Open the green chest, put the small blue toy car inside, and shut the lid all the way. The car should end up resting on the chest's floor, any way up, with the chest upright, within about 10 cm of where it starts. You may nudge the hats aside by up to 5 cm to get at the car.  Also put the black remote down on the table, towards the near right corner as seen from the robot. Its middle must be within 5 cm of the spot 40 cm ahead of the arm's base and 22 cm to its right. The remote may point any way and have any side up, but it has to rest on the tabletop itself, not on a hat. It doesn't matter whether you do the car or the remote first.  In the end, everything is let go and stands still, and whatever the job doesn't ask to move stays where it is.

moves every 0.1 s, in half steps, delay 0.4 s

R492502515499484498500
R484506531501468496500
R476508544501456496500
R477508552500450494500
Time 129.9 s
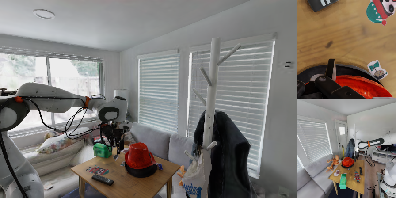C507 R449614475486598515439479576088e369531386

R480506557502448493500
R484504556502446493500
R486504556502446491500
R486506556502446491500
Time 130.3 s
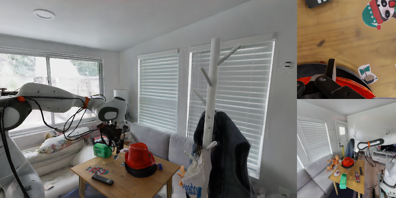C507 R445616479484598513426480564088e370531388

R486506557502446491500
R488506557502446491500
R488506557501446489500
R488506557501446489500
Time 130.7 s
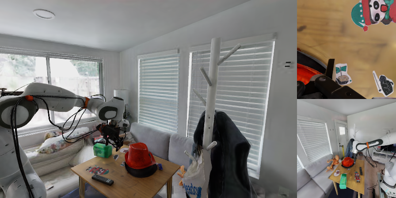C507 R441617486484598510413481545088e372531390

R489506559501446489500
R489504559504446491500
R489504559504446491500
R489506559504446491500
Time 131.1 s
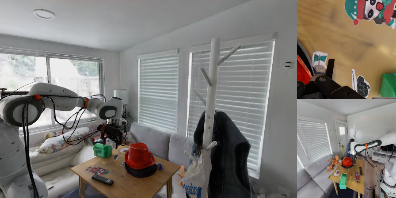C507 R436618494484599506403483517088e375531395

R489506559501446489500
R489506561501444489500
R487506561504444491500
R487506561504446491500
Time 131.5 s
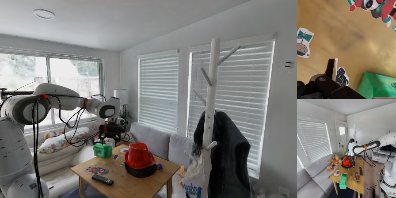C507 R432619501486599504401486494088e377531399

R489506561504446491500
R487504561504446491500
R488504563504446491500
R488504563504446491500
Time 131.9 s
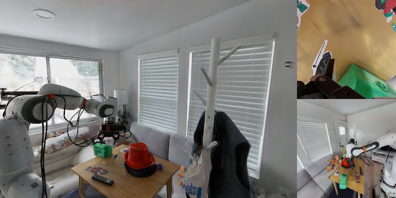C507 R428621508488599501406489467088e379532404

R488506563504444491500
R486506564504444491500
R486506564504446491500
R486506564504446491500
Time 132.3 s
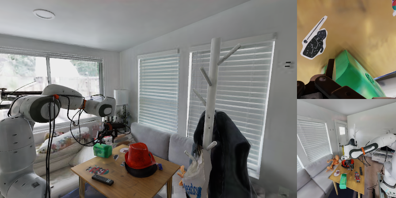C507 R424622516491600500418492443088e380533409

R487504561504448491500
R490502556504454491500
R493502552504460493500
R500500537503474495500
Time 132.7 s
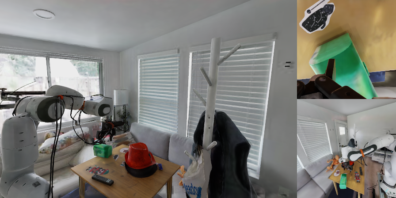C507 R420624524494600499439496421088e382534414

R502498532503478495500
R504498530503480495500
R500498531503478495500
R498498532503478495500
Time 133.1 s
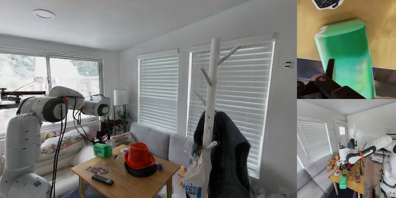C507 R417625530497600499456497410088e382535418

R498498532503478495500
R500498529503480495500
R502498524503486495500
R505498519503492495500
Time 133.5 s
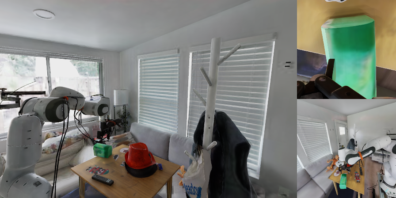C507 R416625532498600499464498407088e383536420

R507496517503494497500
R506496515503496497500
R506496513
R506496513
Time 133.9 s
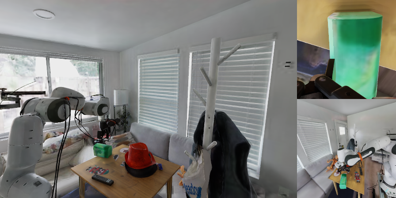C507 R416625534499600499470498405088e383536422

R506496513
R506496513
R506496513
R506496513
R505496511
R504498507
R502500506
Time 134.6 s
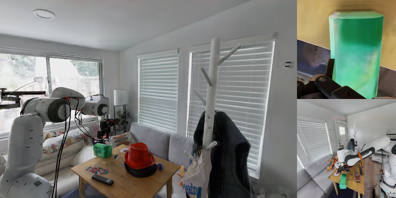C507 R416625535499600499471499404088e383537422

hold
hold
hold
hold
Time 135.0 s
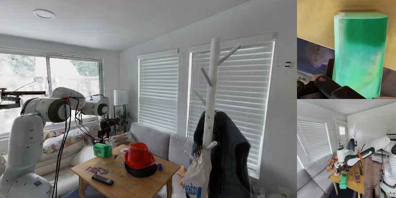C507 R416625536500600500472500404088e383537422

R491520506508500498500
R480540511515502496500
R480542503514502496500
R480548493509504495500
R482544488507506496500
R486540487507506496500
R490528484506506498500
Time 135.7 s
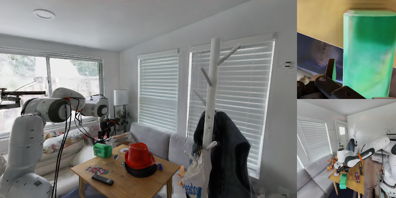C507 R415629540501600506473506404088e383537423

R493524483504506499500
R495520483502506499500
R495520483502506499500
R496516485500506500500
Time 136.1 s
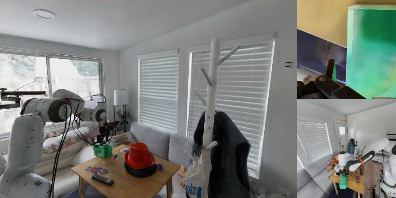C507 R413635541503600509473509404088e383537423

R496518485
R497520488
R497518488500506500500
R497518490
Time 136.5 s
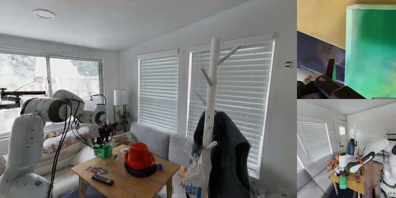C507 R413637541503599510473510404088e383537423

R497518490
R497514490
R497510488
R499506488
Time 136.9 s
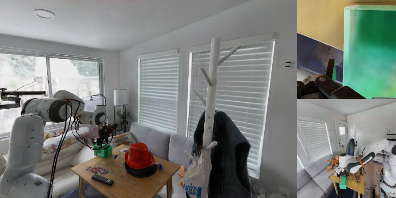C507 R413639540503599510473510404088e383537423

R499504488
R499504488
R499504488
R499504488
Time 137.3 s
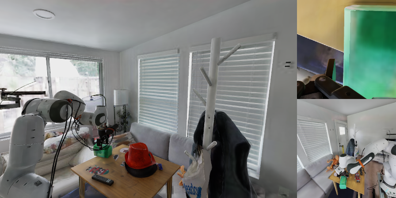C507 R413640541502600510473510404088e383537424

R497504488
R497500490
R497498490
R498494492
R498494492
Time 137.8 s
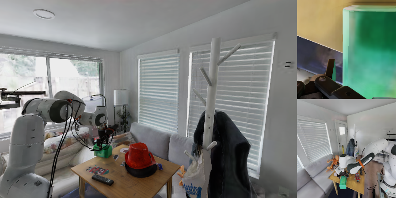C507 R413641540503600510472510405088e383537424

R498494492
R498494492
R498494492
R498494492
R498494494
R499496496
hold
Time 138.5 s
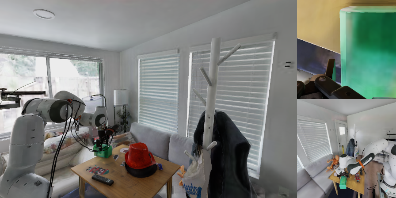C507 R413642540503600509471510405088e383537423

hold
hold
hold
R501500502500500500460
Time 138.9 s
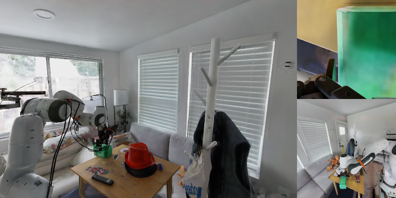C507 R413641539503599510471510405088e383537423

R501500502500500500460
R501500502500500500460
R499502498500500500460
R500502500500500500460
R500502500500500500460
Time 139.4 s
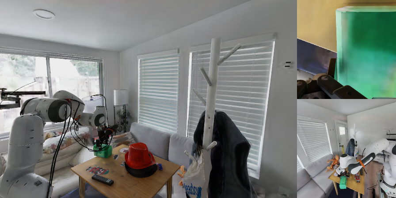C507 R413641539503599510471511405075e383537422

hold
hold
hold
hold
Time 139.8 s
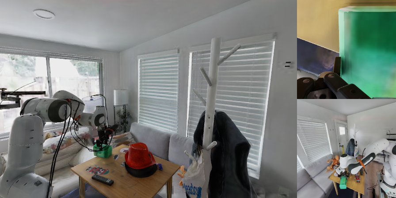C507 R413641539503599510471511405075e383537422

R510500491
R519498485
R523498484
R526498481
R528498480
R526498481
R528498480
R523498484
R514500490
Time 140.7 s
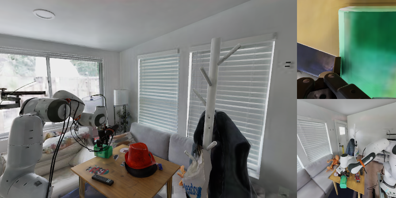C507 R415641538504599510470511405075e383536421

R505502497
R501502498
R503502497
R503502497
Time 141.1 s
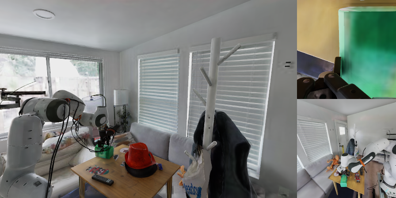C507 R417641536504599510469511405075e383536421

R503502497
R503502497
R503502497
R501502498
R501502498
R501502498
R501502498
R501502498
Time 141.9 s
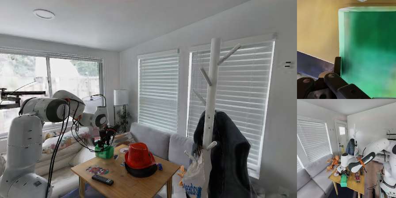C507 R417641536504599510471511405075e383536420

R501502498
hold
hold
R497508490497500503490
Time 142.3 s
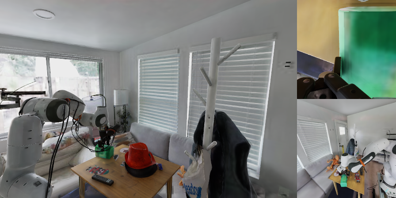C507 R417641536504599510471511405075e383536420

R495518483492500502490
R493528475490500503490
R492536469488500503490
R490544463485500504490
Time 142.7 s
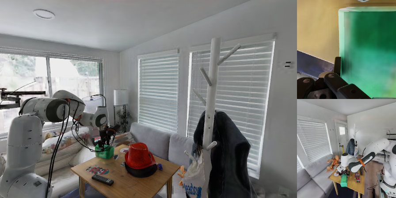C507 R417641536504599511471511405075e383536420

R488550456483500505490
R487554452483500505490
R484558448481500505490
R484560446477500506490
R484560446475500507490
R484560446471500508490
R484560446468500511490
R485558450464500512490
R486556456462500512490
R486554464462500512490
R486556471459500511490
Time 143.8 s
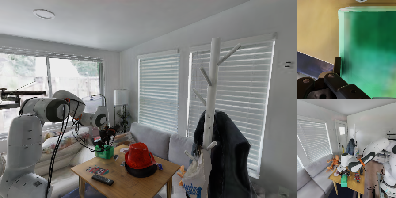C507 R417640535503600508471509405075e383536421

R487554475457500511490
R487552476457500511490
R488552478457500511490
R488552478457500509490
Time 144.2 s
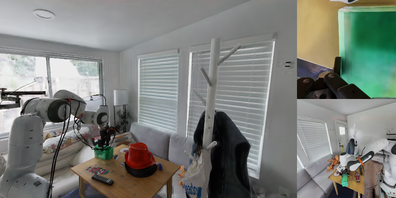C507 R417640532500600500471499404075e384537423

R488552478457500509490
R489552480457500509490
R489552480456500508490
R489552480456500508490
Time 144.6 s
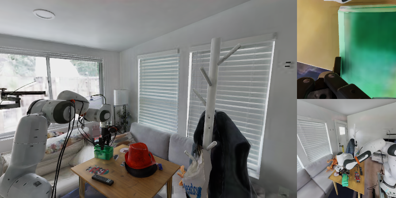C507 R417639532496599490471489405075e386540428

R489552482458500505490
R489552482458500505490
R490552484458500505490
R490552486458500505490
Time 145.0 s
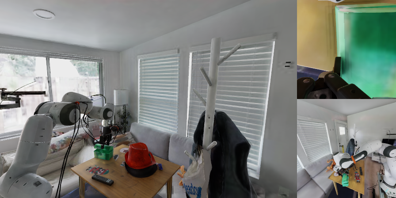C507 R417637532491597478473476407075e390544435

R493550488458502505490
R493550489458502505490
R494546493457502503490
R495544495459502503490
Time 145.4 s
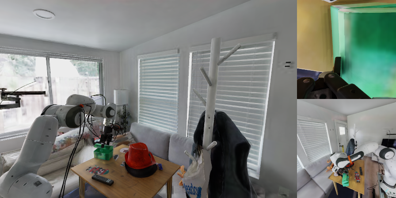C507 R417636532488594469474467409075e392549441

R495548497467502501490
R496548499474502497490
R495550497478502496490
R495552497482502494490
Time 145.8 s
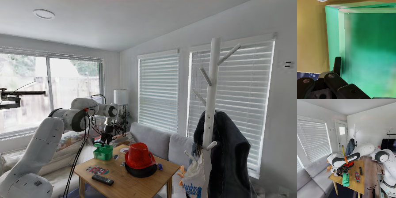C507 R416635531484588456477453415075e395557449

R500500500500500500490
hold
hold
hold
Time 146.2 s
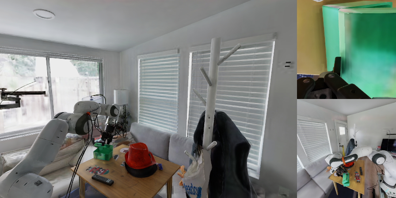C507 R416635531483586452478449417075e396562453

hold
hold
hold
hold
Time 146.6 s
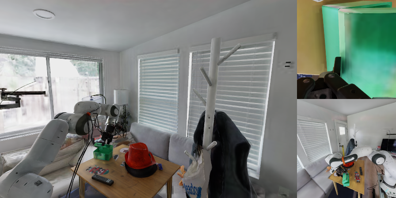C507 R417635531483586452479449417075e396562453

hold
hold
hold
hold
hold
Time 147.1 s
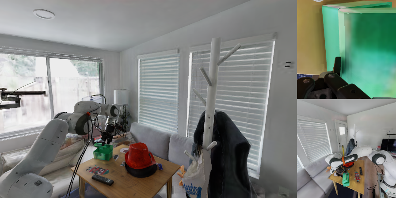C507 R417635531483586452479449417075e396562453

R498500501498502499514
R500500500498502501513
R500500500498500501513
R501500502500500500507
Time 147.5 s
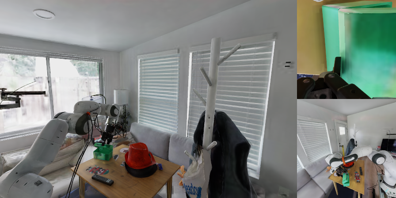C507 R417635531483586452478449416075e396562453

R501496504
R499496504
R501494504
R501492504
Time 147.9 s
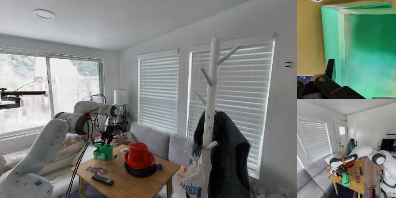C507 R416635531482586452478449417088e396562453

R501492504
R501492504
R501492504
R500482500513498494500
R497472497528498488500
R494462485537496484500
R490452470542494480500
R488454454544494480500
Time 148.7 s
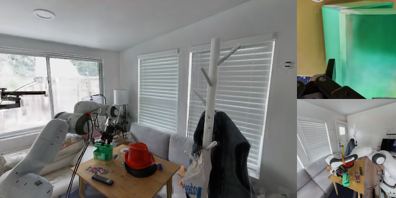C507 R416636531483586453478450416088e396560452

R487460445545494482500
R489468437545494484491
R489474435546496486491
R489478435546496488480
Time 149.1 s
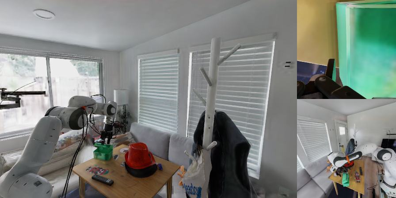C507 R416631534491596473475471407088e391548439

R487480437548496487486
R488482441549496489489
R489486445549496489500
R493492450548496487485
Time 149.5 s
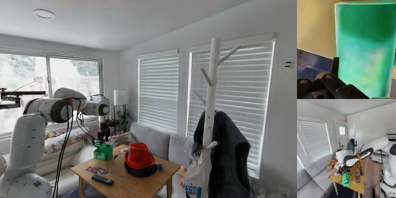C507 R415627529499600496474496403076e382536419

R494496456550496487485
R494502462550496487472
R494506469550494487481
R493506473546494488467
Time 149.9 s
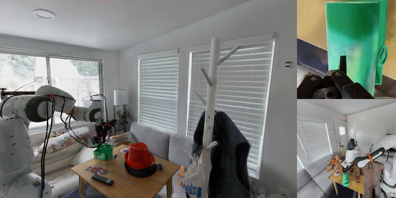C507 R414626524505598521474522406062e374531401

R490506480541494489474
R488502487535494491483
R488500493531494492476
R487498499529494492484
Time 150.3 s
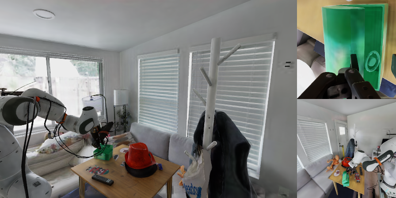C507 R414629520511590542476544413038e368531390

R488498501527492493485
R488498503523492494494
R489494507515492496500
R491492513508494498500
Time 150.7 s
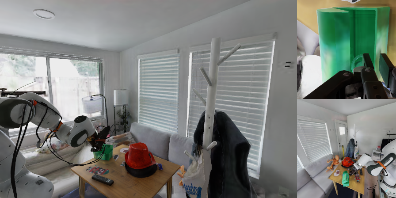C507 R414632517516580558478560423010e369531384

R492486517503494497500
R495484520501494498500
R493484520501494498500
R493484520501494498500
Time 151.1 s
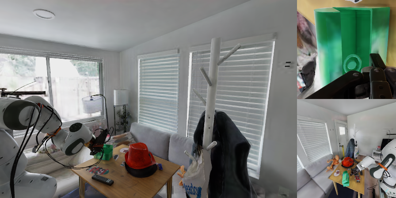C507 R413634514518573567480569430000e374532382

R493484520501494498500
R493484520501494498500
R495484520501494498500
R495486520502494499500
R496488518
R498490515
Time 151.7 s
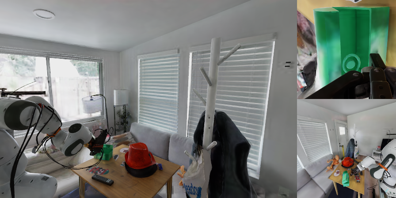C507 R413634514518572567480569431000e375532382

R501490512
R501490512
R501490512
R501490512
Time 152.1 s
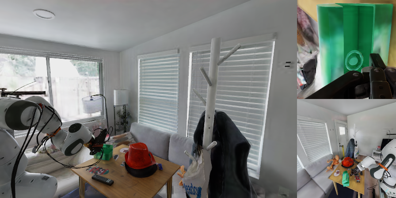C507 R412633515517572567482570431000e375532382

R501490512
R501490512
R501492512
R500496508
R499500504
hold
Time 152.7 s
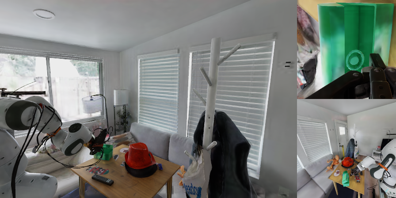C507 R412632516517571568482570431000e375532382

R501504502
R501504502
R499504502
R500518516504500499500
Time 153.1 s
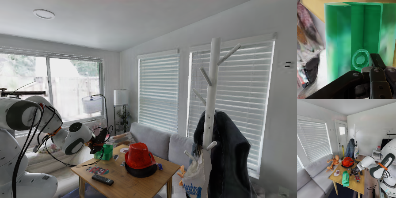C507 R413631517517571568482571431000e378532383

R502532532510500497500
R508546544508500498500
R509560549
R509546541
R510532539
R509522535
R508518529
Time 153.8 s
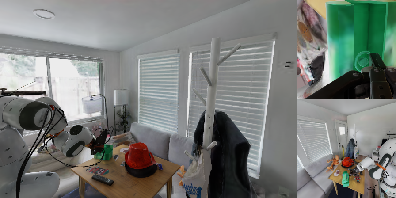C507 R413634520516568572482573434000e383532387

R507516525
R508506529501502498515
R508500531501502498515
R507498527499502498512
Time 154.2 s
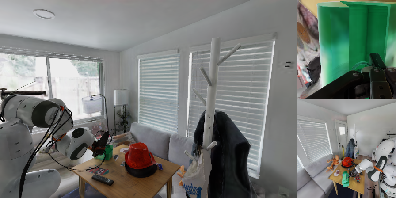C507 R414639524516568571483573434000e386532396

R505500528498502499518
R505500528498502499514
R503498528498502501528
R501500529496502501519
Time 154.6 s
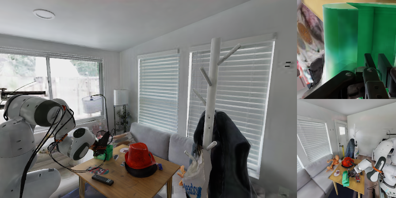C507 R415639527517567572483574435015e386532400

R500504523496500501516
R498506517496500501522
R497510513496500501513
R498510509496500501512
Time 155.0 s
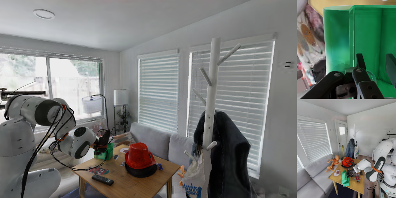C507 R416637529518566573484575436033e385532401

R498514507495500503505
R497516505495500503500
R497516503494500502500
R497516503494500502500
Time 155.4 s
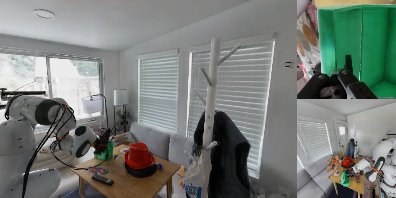C507 R416636531518566573484575436058e385532402

R497516503494500502500
R497516503494500502500
R497516503494500502500
R497516503494500502500
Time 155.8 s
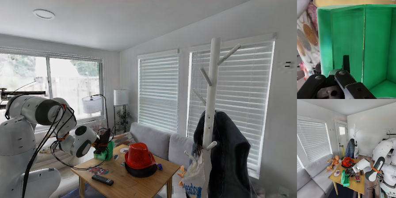C507 R416636531518566573484575436059e385532402

R497516503494500502500
R498516501
R500514500
R501510498
R503508495
R503508495
R503508495
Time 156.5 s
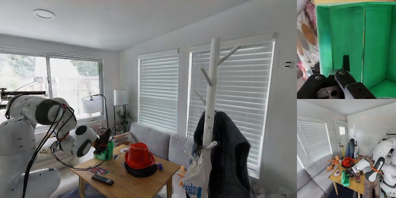C507 R415637532518567572484574435059e385532403

R503508495
R503508495
R502508493
R502508493
R502506493
R502506493
R502506493
R502506493
R502506493
R502506493
R502506493
R503506495
R501504496
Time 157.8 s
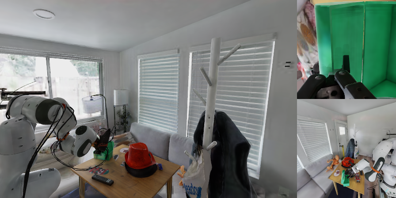C507 R415637533518567572483574435059e384532404

R501504496
R501504496
R496486476500500500487
R491468457500500500487
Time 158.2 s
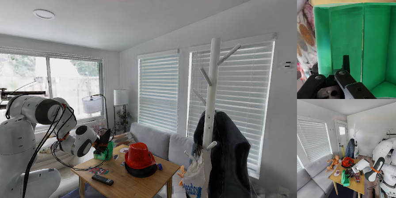C507 R416637532518568571483574434059e384532403

R484438424500500500491
R479406398
R491412382495498503500e412508312
R505428372485500506500
R515448384483502505500
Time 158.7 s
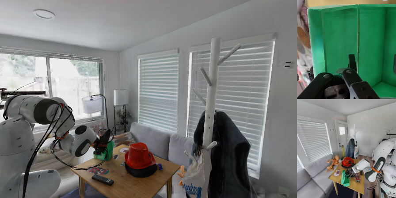C507 R415638529519570569481572433046e381532398

R521470393480504503506
R523490401476504504506
R525500408476506504500
R528502412475508507512
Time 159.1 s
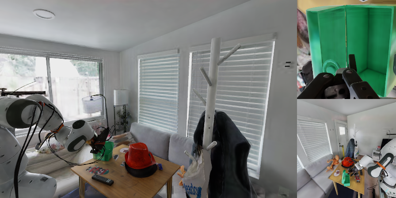C507 R415631516516575564478566428047e372532384

R528502412473508507512
R526500419475508507509
R529496422475508507500
R529496424473510509500
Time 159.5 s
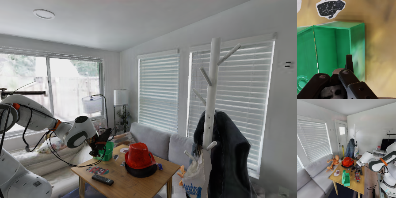C507 R419632501514585551473553419054e361534373

R529494430475510509500
R533494431475508507500
R534496433475508507500
R533496439475508507500
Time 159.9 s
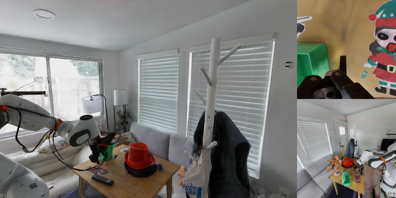C507 R424637485510594532467534412065e356536372

R525492462485506504500
R524492475487504506500
R522492482489504505500
R523492484491504505500
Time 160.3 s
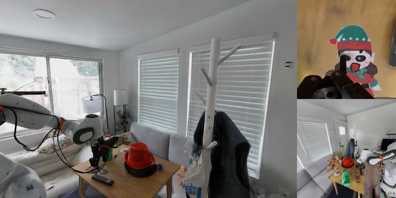C507 R428640472506599516461517409065e353536373

R524492487492502502500
R521492492494502502500
R518490497496502501500
R516490500496502501500
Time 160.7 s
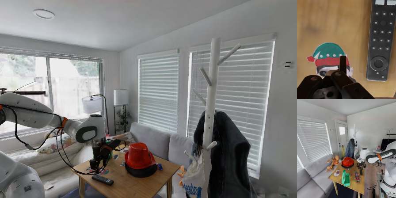C507 R429641466503600508459508409065e353535375

R516490500
R516490500498500501500
R517488502498500501500
R515486508
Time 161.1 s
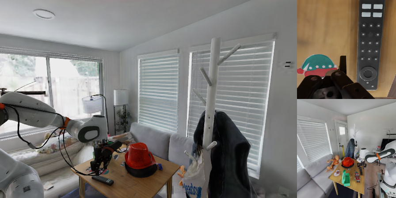C507 R431642461501600502457502410065e354535377

R514486515
R511484518
R511484518
R511484518
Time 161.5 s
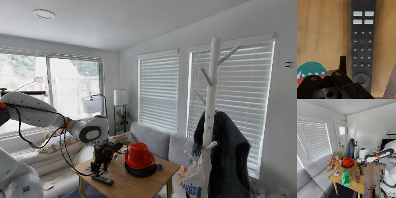C507 R432643459500600498456498410065e355534378

R511484518
R511486518
R509488516
R504492514
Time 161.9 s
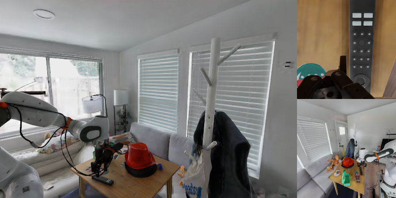C507 R432643459500600498456498410065e355534379

R501496510
R500496508
R500498508
R500496508
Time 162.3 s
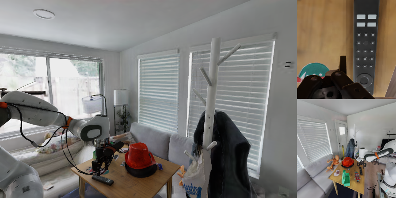C507 R433641460500600499456499410065e356534379

R500496508
R500496508
R500496508
R500496508
R498498509
R498498507
R498500507
R499500504
R499500504
R499502504
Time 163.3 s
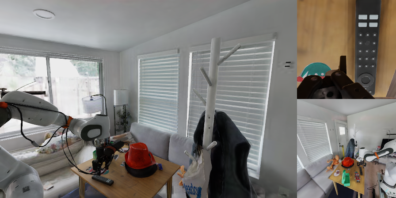C507 R434641460500600499456499410065e356534379

R499502504
R499502504
R499526504
R497550503502502499500
R499566502
R499574502
R499564502
R499552502
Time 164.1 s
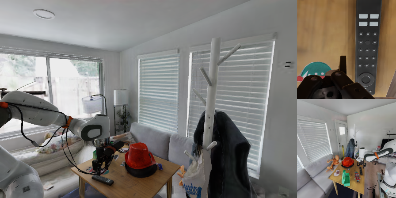C507 R434642460500600499456499410065e357534380

R499536502
R497528503
R497518503503502497460
R497512503503502497460
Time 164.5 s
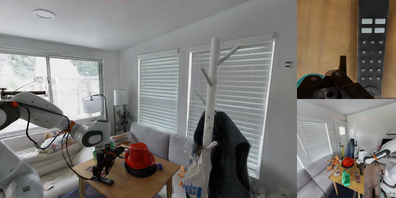C507 R434651460499600498456498410065e360533383

R499510502503500497460
R499508502505500497460
R499508502505500497460
R498508501503500497466
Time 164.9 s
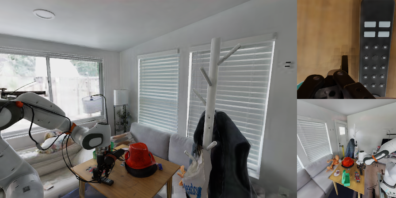C507 R434654460499600498456498410052e362532384

R498508501503500497467
R498508501503500497467
R498508501503500497467
R498508501
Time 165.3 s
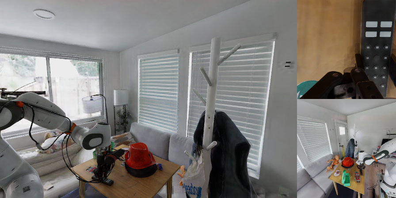C507 R434654460499600498456498410033e362532384

R498508501
R498508499
R495508497
R495482497
R497458497
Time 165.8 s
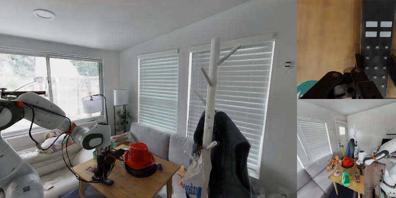C507 R434654461499600499456499410033e362532384

R513440486502512499490
R530424473502522499490
R553428457500536500490
R568440445498544501490
R554458453498534501490
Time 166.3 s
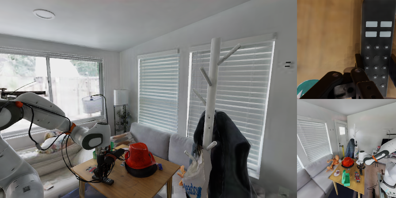C507 R434652461500600500455500411033e361532383

R555468452496536501490
R559470451497540503490
R547474460495532503490
R557476456495536503490
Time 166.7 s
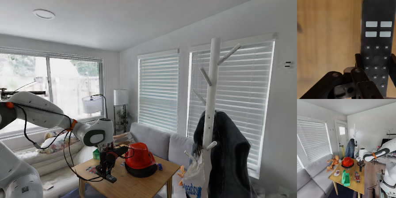C507 R441646457501600501442502419033e359533381

R566478453495542503490
R552480461495532503490
R561482457495536505490
R566482453495542505490
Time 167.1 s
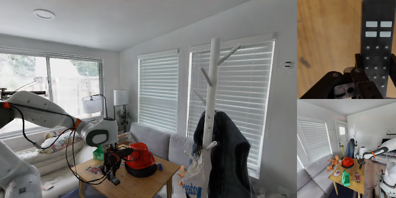C507 R450643450502600502427503432033e359533383

R554484463495532505490
R561486457495536505490
R566488453495540505490
R552488463497532505490
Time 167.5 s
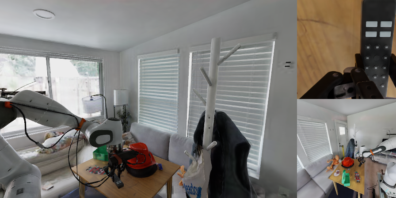C507 R458642444502600502415503447033e362532385

R561490459497536505490
R569492455497542505490
R557492464497532505490
R562494461497536503490
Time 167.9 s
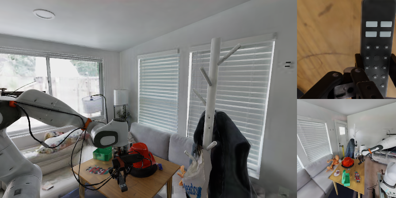C507 R466642439502600501408502461033e365531387

R568498459497540503490
R570508459497542503490
R568516459497538503490
R552516471499528502490
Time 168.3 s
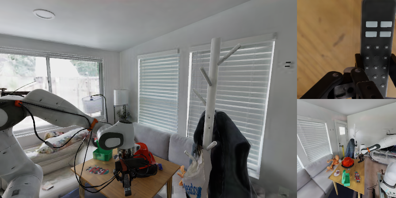C507 R475642433501600501402501480033e371531390

R539524483498516501490
R529526492498508501490
R521524494
R517520495
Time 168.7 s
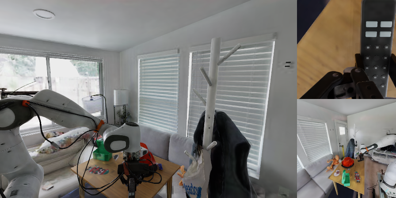C507 R482645427500600500400500499033e377531392

R515516494
R513514494
R511508495
R509508495
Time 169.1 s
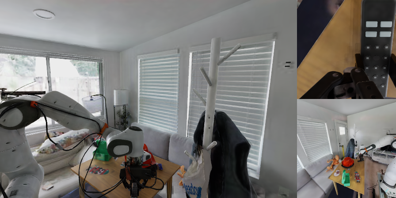C507 R484650427500600500400500501033e382531394

R507508496
R505506497
R505506495
R503506495
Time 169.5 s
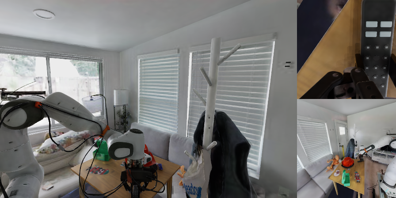C507 R485653427500600499400500502033e384532395

R503504495502502499532
R503504495502502499532
R503504495500502500532
R501502496500502500525
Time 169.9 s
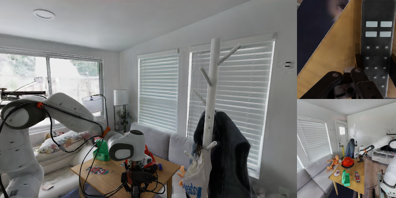C507 R486654427500600499400500502032e385532395

R501500496500502500516
R501498498500502500508
R501498498
R501498498
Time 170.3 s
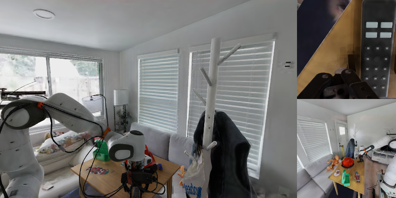C507 R486654426500600499400500502057e385532396

R501498498
R501498498
R501498498
R501498498
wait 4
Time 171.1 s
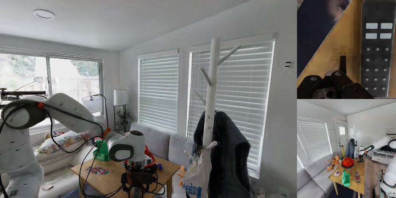C507 R486654426500600499400500503065e385532396

hold
R500472500
R502448499
R507422511502508499500
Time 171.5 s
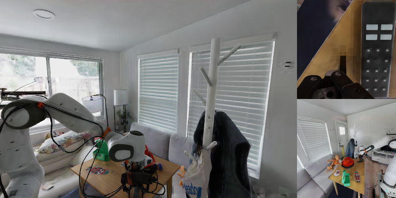C507 R486654426500600499400500503065e385532396

R510406520501514502500
R516416535501528502500
R523434546501538504500
R527456555500546506505
R533470560500550506505
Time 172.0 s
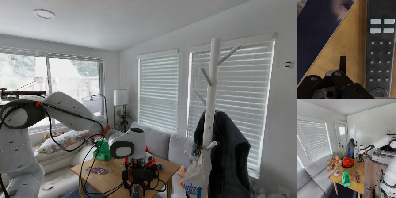C507 R488647427502600500400502506065e384531395

R538478566500552508505
R543482569500552508500
R544482573500552508500
R545482575502552508500
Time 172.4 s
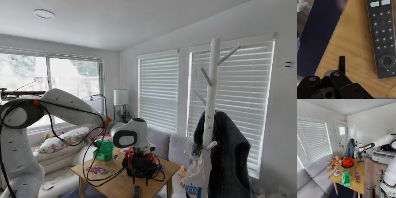C507 R493638434503600500404503527070e384532396

R545480575502552508500
R544480573503552510500
R544480573501552510506
R544480573500552508506
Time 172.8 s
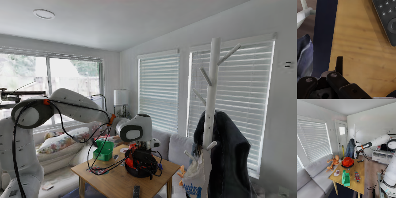C507 R499635443504600499415503552072e390533400

R545480575500552508514
R543480575500552508510
R542480574500552508508
R544480573500552508500
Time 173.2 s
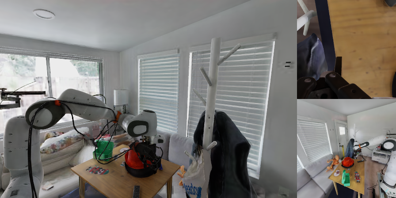C507 R505632451503600500429502571076e397535404

R544480573500552508500
R546480572500552508500
R533488553500536508500
R530490550498534507500
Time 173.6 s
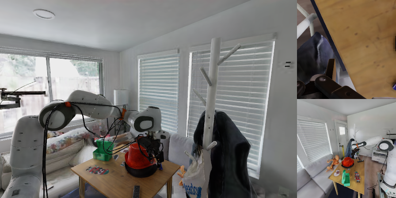C507 R513628462503600500454501589088e405539409

R526490545498532507500
R523488546498532507500
R514492536498522507500
R511494532498518507500
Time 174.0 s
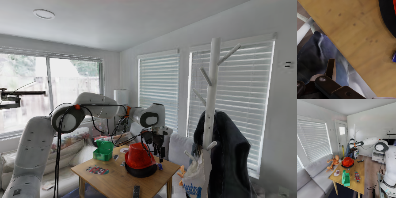C507 R519625470503600501475500597088e411543414

R510496528500516506500
R507494527500516506500
R505496526498514507500
R503496526498514507500
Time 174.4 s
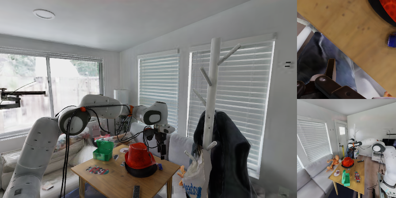C507 R523623475502600501489500599088e415547417

R503496526498512507500
R503496526498512507500
R499498521498508507500
R496500516498506507500
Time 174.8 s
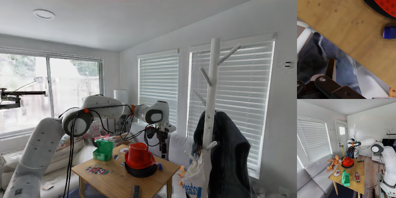C507 R525622477502600501497499600088e418549419

R493502512498502507500
R490502509497500505500
R490502509
R488500507497500505500
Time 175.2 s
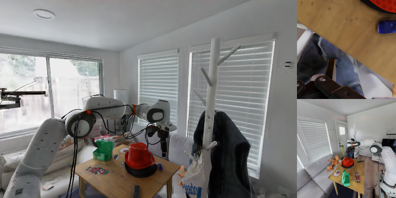C507 R527622479502600501502499600088e419551420

R488500507497500505500
R488502507497500505500
R488502507498500507500
R488502507498500507500
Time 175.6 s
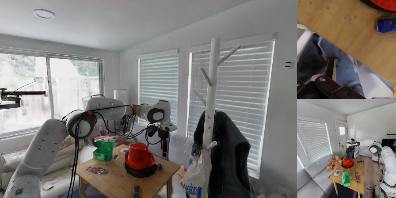C507 R527622480502600501503499600088e420552421

R488502507498500507500
R488502507497498505500
R488502507497498505500
R489502507
R491502505
R492502502
R492500502
R492500502
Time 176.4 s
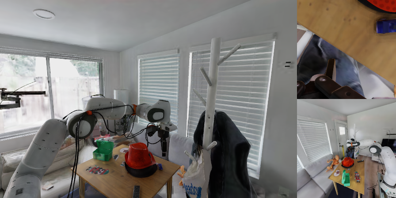C507 R527622480501600501503499600088e420552421

R493500504
R495502503
R495502503
R495502503
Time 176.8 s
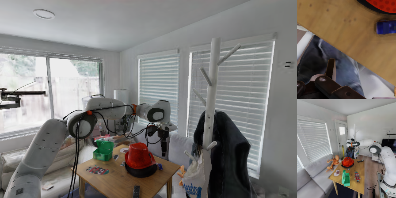C507 R527622480501600500503500600088e420552422

R495500503
R495500503
R497500503
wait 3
R496522516501498504500
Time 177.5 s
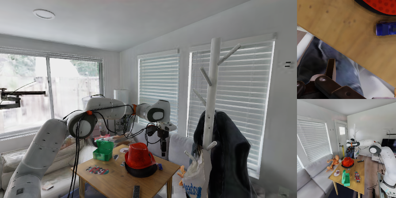C507 R526622481500600500503500600088e420552422

R495542528500496506500
R496564540500492508500
R498578548500492508500
R501578549500492508500
R506554538501492504500
R509544533501492502500
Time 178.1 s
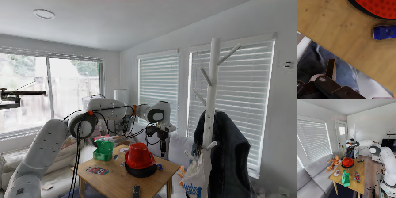C507 R525626484498600500502500600088e422554424

R508534531502494501500
R506530529502494501500
R505528528503494503500
R504524524502494501500
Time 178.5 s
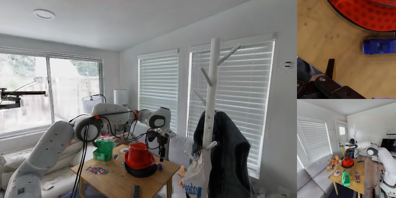C507 R524636489494600499500501600088e425559428

R505520519
R502518516502496501500
R502516514
R502514514503496503500
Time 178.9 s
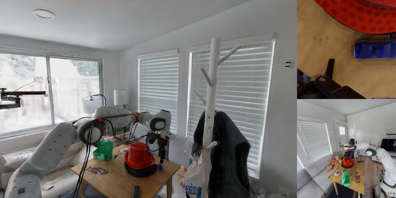C507 R524642493492600499498501600088e427563430

R502514514
R503510512
R502506508
R501502504
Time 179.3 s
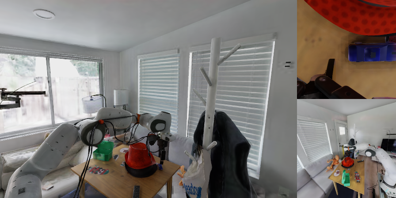C507 R524644494492600499497501600088e428565431

hold
hold
hold
hold
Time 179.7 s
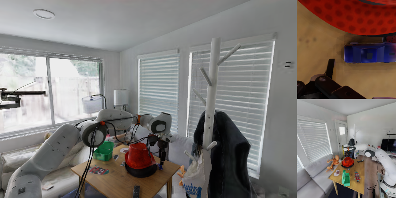C507 R525646496491600499497501600088e429567432

hold
hold
hold
hold
hold
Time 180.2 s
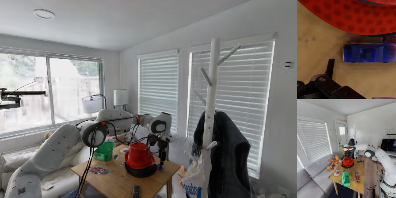C507 R524646496491600499496500600088e429567432

hold
hold
hold
hold
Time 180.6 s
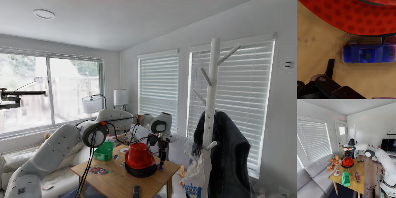C507 R525646496491600500495500600088e429567432

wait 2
R498520501
R498540501500502500500
R498552501
R498556501
R500548500
R498538501
R498528501
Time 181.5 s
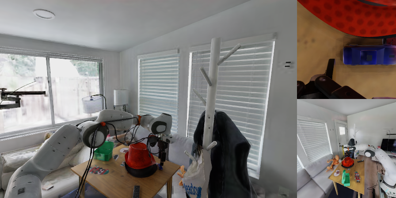C507 R524648496490599500495500600088e430568432

R499522502
R499514502
R499510502
R499508502501500496460
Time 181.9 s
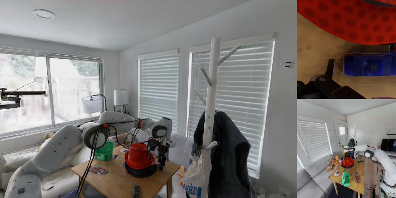C507 R524655496489599499496500600088e431569432

R501506502501500496460
R501506502501500496460
R501506502501500496460
R499506502501500496460
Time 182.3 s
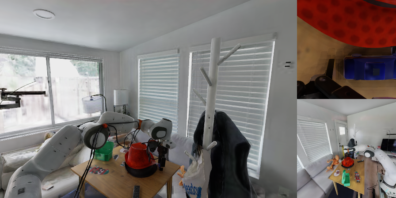C507 R524656496489599499496500600086e431569432

R499506502501500496460
R499506502501500496460
R498506501
R498506499
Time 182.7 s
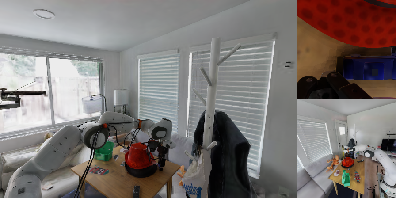C507 R524656496489599499496500600071e431569433

R498506499
R498506499
R496482499
R496456499
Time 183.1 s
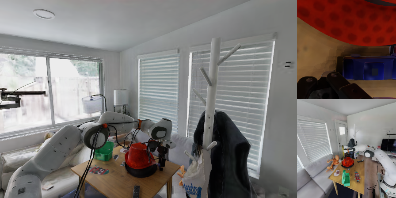C507 R524656496489599500496500600071e430569432

R496414499
R495374497
R492348494
R492338494
R473346493499498498490
R457360495501494496490
R432400493502488493490
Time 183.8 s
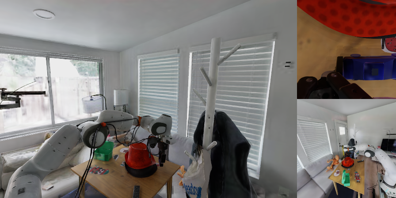C507 R525646497490600501496499600071e430568432

R410430489504482491490
R395458480504478491490
R387474472503476489490
R384484467505476486490
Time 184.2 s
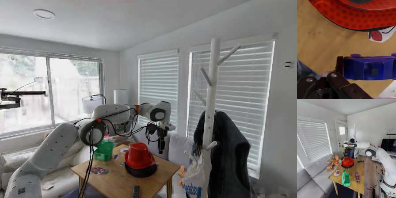C507 R522624497492600502493497600071e426563430

R382486463505476486490
R381490464504476484490
R380492468506476484490
R383494473506476484490
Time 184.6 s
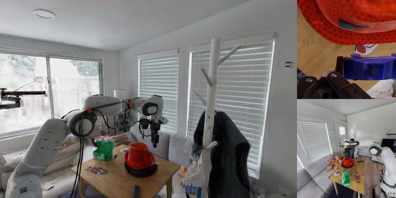C507 R508615500496600506481493598071e414549425

R385496479507472481490
R388496482509468479490
R406498482509472479490
R407498484509470479490
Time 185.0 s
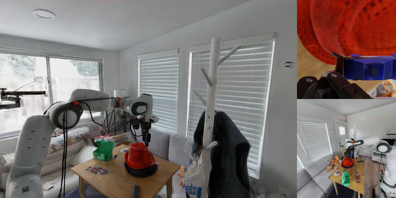C507 R495613499499600509471491595071e402540418

R406500488511468478490
R414500490511470480490
R409500493511470480490
R406500498513468480490
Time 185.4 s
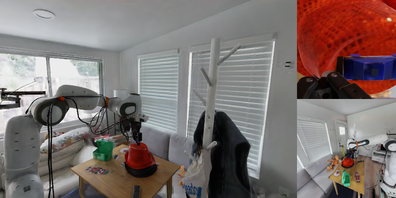C507 R479612501504599515455488589071e389534408

R411500499511470480490
R405500503513470480490
R402502506516468481490
R414502502514470484490
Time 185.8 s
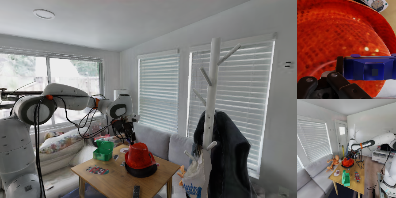C507 R468612502508598520442488581071e381532401

R412504503516468483490
R410504505518466481490e440506437
R422504504516472483490e448506446
R418508503514474484490
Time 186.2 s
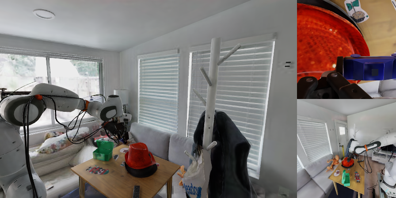C507 R455612505512596526429489570071e374531395

R418512503512476484490
R411516509512476484490
R406522513512474484490
R406526513515474486490
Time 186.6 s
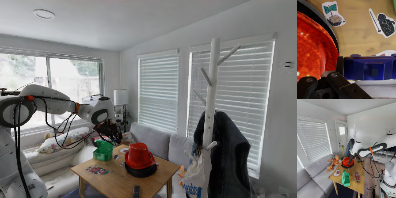C507 R443613508513593534419490557071e368531389

R414526511515474486490
R436518503511480489490
R448514499511484489490
R455510502510486491490
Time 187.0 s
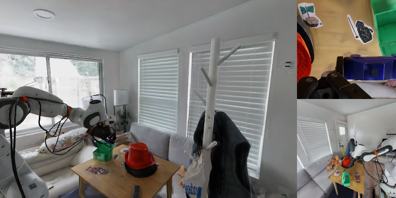C507 R429617512514590540411494545071e364532384

R457508501510486491490
R461508502510488491490
R467506501508490492490
R472504497509492494490
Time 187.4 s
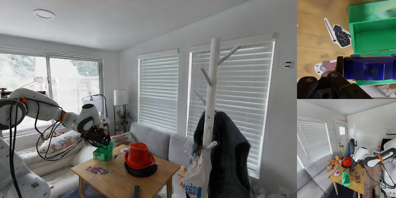C507 R421620514513589544407496537071e363532382

R477500498509492494490
R479500497509492494490
R479500497507492494490
R479500497507494494490
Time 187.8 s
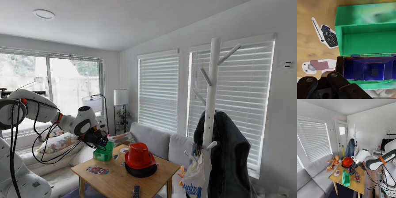C507 R415623516513587547405498531071e363532381

R482498496507494496490
R488496495507496496490
R492494494505498497490
R496492493505498497490
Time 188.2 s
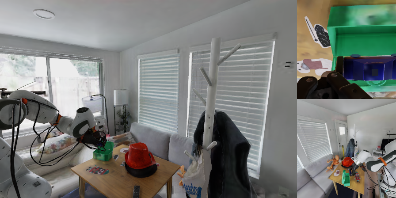C507 R412624517513586549404499528071e363532381

R496492493505498497490
R496492493505498497490
R496492493505498497490
R496492493505498497490
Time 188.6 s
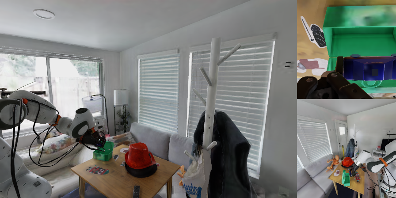C507 R411624517513586549404499527071e363532381

R496492493505498497490
R494494493
R496496493
R497498495
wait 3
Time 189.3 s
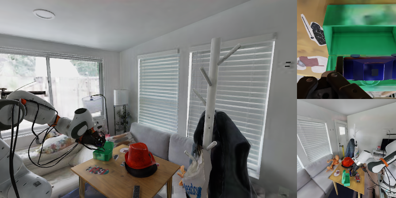C507 R411624516513585551403500526071e363533380

hold
R504522514
R507544525
R508568539
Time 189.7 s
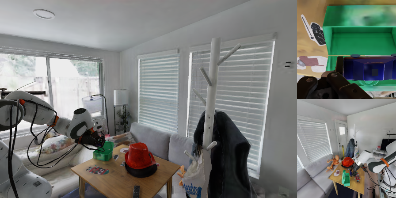C507 R411623516514585551403500526071e363533379

R512588553
R514594560499502502490
R515592562
R513580563
R510564560
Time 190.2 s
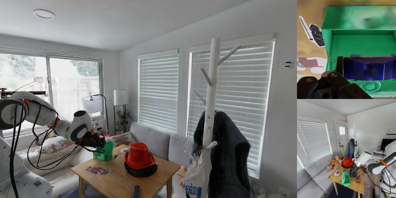C507 R411628518514584552404500526071e365532383

R508544552
R506536546
R507530542
R506528538
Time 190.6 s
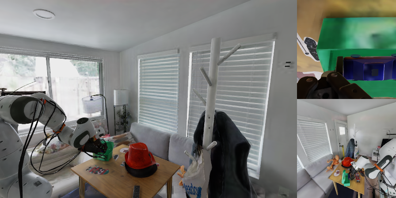C507 R413640523515584552404500527071e370531395

R505526534
R503524534
R502524532
R504522532
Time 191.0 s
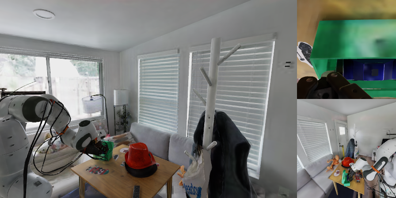C507 R414645526514584552404500527071e374531403

R504522530
R506520529
R503516526498498501514
R502514524498498501509
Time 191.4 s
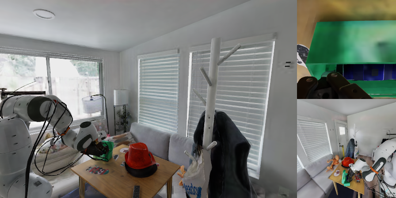C507 R414647528514584552404500527071e375532406

R504510522498498501509
R503510520
R503510518
R503510518
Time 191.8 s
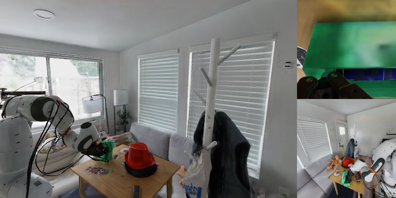C507 R414649529514584552404499527074e376532408

R503510518
R503510518
R503510518
R503510518
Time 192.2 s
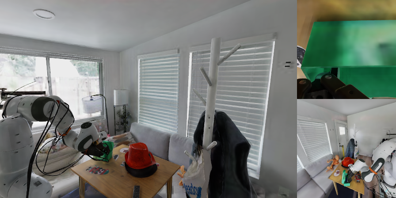C507 R414649530514584552404499527080e376532409

R504510515
R505510511
R505506505
R504502501
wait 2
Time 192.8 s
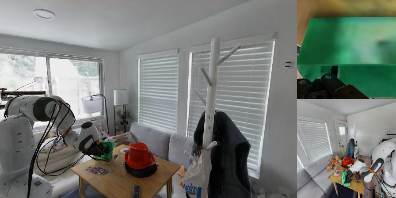C507 R414649532514585552403500526080e377533410

hold
hold
hold
hold
hold
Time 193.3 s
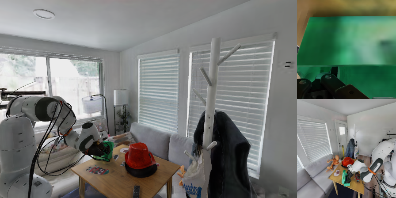C507 R415650532514585551403500526080e378533411

hold
hold
hold
hold
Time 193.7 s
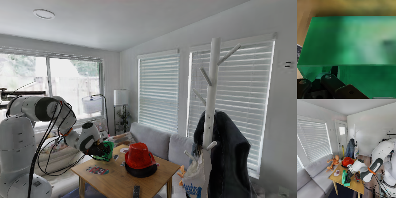C507 R415650532514585551404500526080e378533411

R494480487
R491462475
R488428456
R483402436
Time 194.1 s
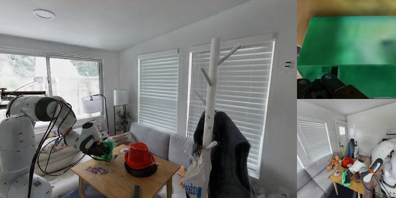C507 R415650532514585551404499527080e377533410

R483390430494502502500
R483390428488502503500
R487404445477502506500
R493418465467502507500
R497428490459500511500
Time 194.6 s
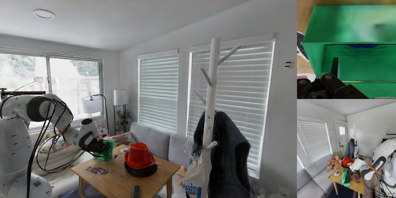C507 R414640529513586550404499526080e373532402

R502436508457500511500
R509452535456500514500
R513470557458500513500
R513490565468500513500
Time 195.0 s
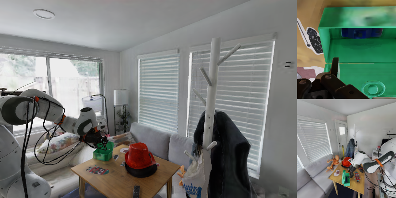C507 R412626521510593536404500527080e368531392

R512506569474500511500
R509512564480498510500
R505510557484498509500
R501506549488498507500
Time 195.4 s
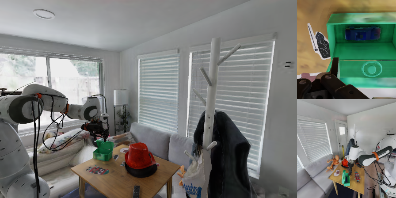C507 R413618523506598516404502528080e371531399

R499502544489498507500
R498502538489498507500
R497502536489498505500
R497504536491498505500
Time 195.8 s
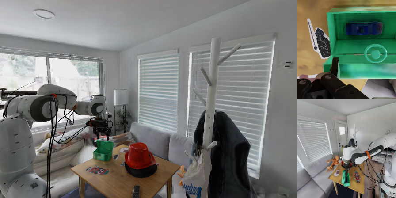C507 R415619528503600508404501528080e377532409

R494506533493498504500
R493506527495498505500
R489506522
R488506518
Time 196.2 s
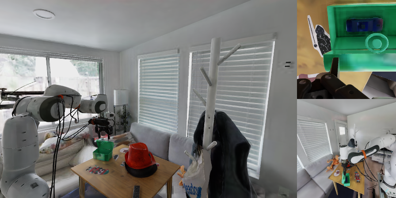C507 R417618532502600502404501528080e381534416

R487506514
R487506514
R487506512
R487506512
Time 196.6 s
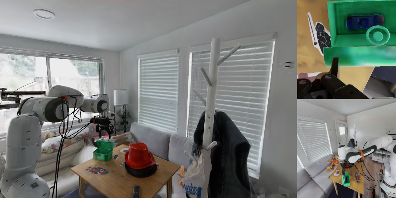C507 R417619534501600500404501529080e383535419

R487506512
R487506512
R487506512
R489506511
R490504509
R493502506
R494500502
hold
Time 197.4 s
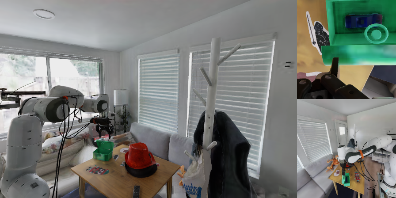C507 R417619534500600500404501528080e383536419

hold
hold
hold
R500516500
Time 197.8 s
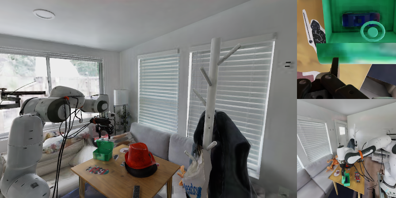C507 R416620535500600499404500527080e384536421

R501534502
R501548502
R501558502
R497550490
R494540477
R490538463
R487544452
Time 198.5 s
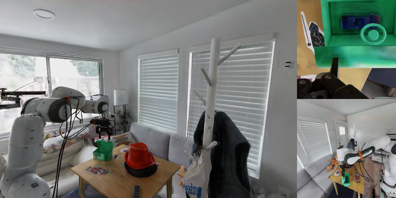C507 R416624535499600498404500527080e384537421

R487558452
R489566457
R493570467
R495568474
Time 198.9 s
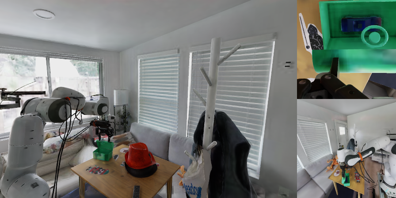C507 R415625534499600498404500527080e383536421

R499558482
R499546488
R500540492506498498500
R500538494506498498500
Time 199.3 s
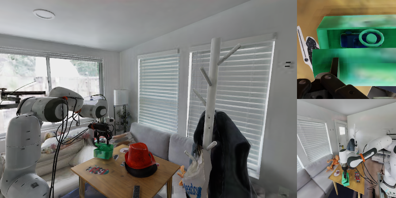C507 R414631529499600498404500528080e382535418

R500544492506498498500
R500546492
R500546492
R500546492
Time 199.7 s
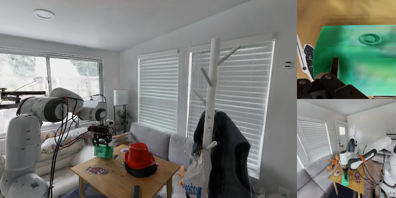C507 R414633528499600497404500528080e382535418

R500546494
R500546494
R500546494
R500544494
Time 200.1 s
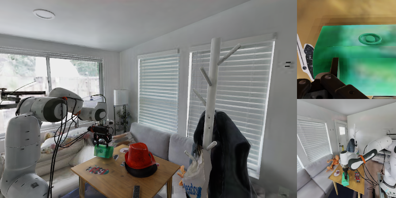C507 R414633528499600498404500528080e382535417

R500546494
R500544494
R499542488
R498538484
R496538476
R493536473
R493534475
R494532477
R494518477506498498500
R493516475
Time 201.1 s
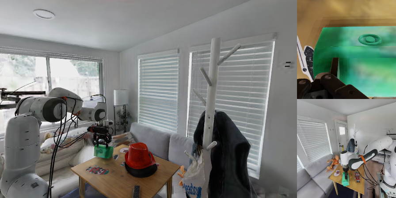C507 R413634527499600498404500528080e381535417

R492518471
R491518467
R492518469
R493518473
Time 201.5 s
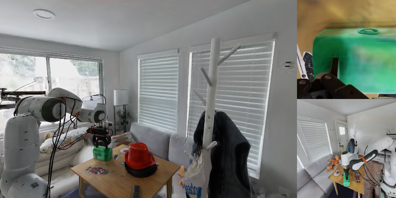C507 R413636526500600498404500528080e381534416

R496518476
R497516480
R497516482
R497516482
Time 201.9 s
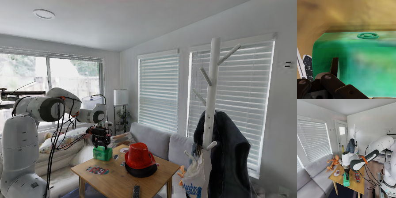C507 R412636524500600498404500528080e380534415

R497516482
R497516482
R497516482
R497516482
R498516486
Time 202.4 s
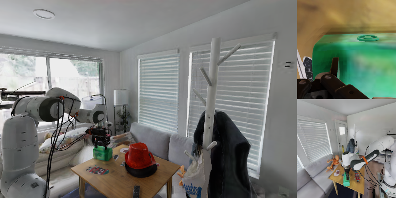C507 R412636524500600498404500528080e380534414

R499514488
R499514490
R499514490
R500514492
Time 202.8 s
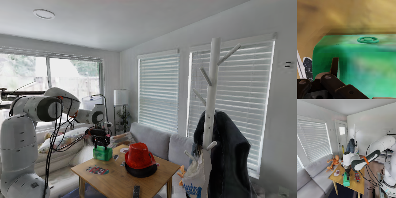C507 R412636523500600500404500528080e379533412

R500494492
R500472492
R500436492
R500402492
R498372494
R498360494
R499396496
R499438496
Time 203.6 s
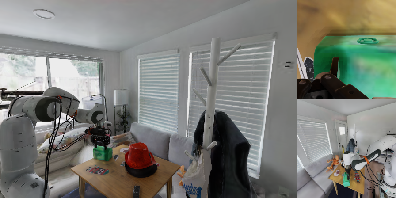C507 R412632522500600500404500528080e378533411

R501474498
R501492498
R502494499
R502494499
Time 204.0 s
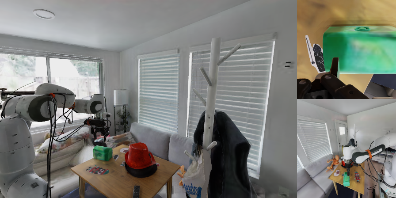C507 R411617522501600501404501528080e376532407

R502494499
R502494499
R502494499
R502494499
R502494501
R501494504
R502498506
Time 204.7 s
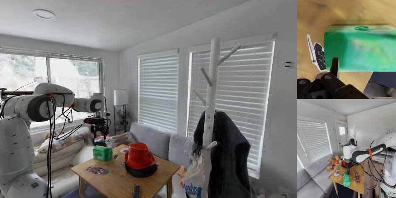C507 R411615522501600501404501528080e375532406

R502500506
R501502504
hold
hold
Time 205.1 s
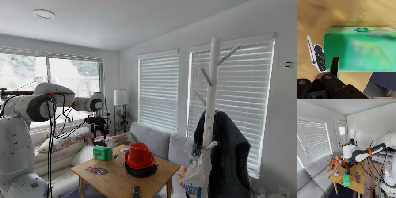C507 R411614521500600500404500527080e376532407

hold
hold
hold
hold
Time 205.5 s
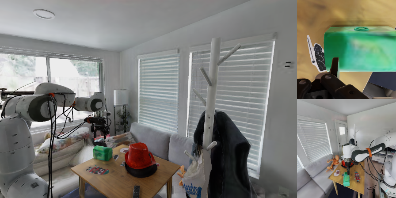C507 R411614522500600500404500527080e376532407

hold
hold
hold
hold
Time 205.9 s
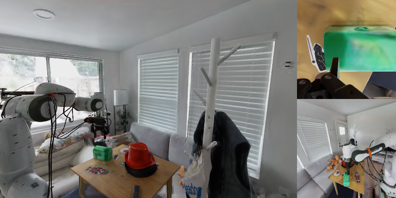C507 R411614522500600500404500527080e376532407

hold
hold
hold
hold
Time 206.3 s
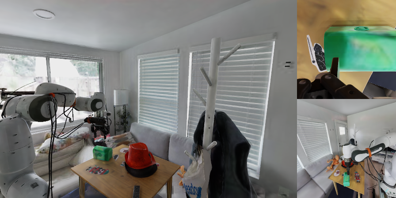C507 R412614522500600500404500527080e376532407

done
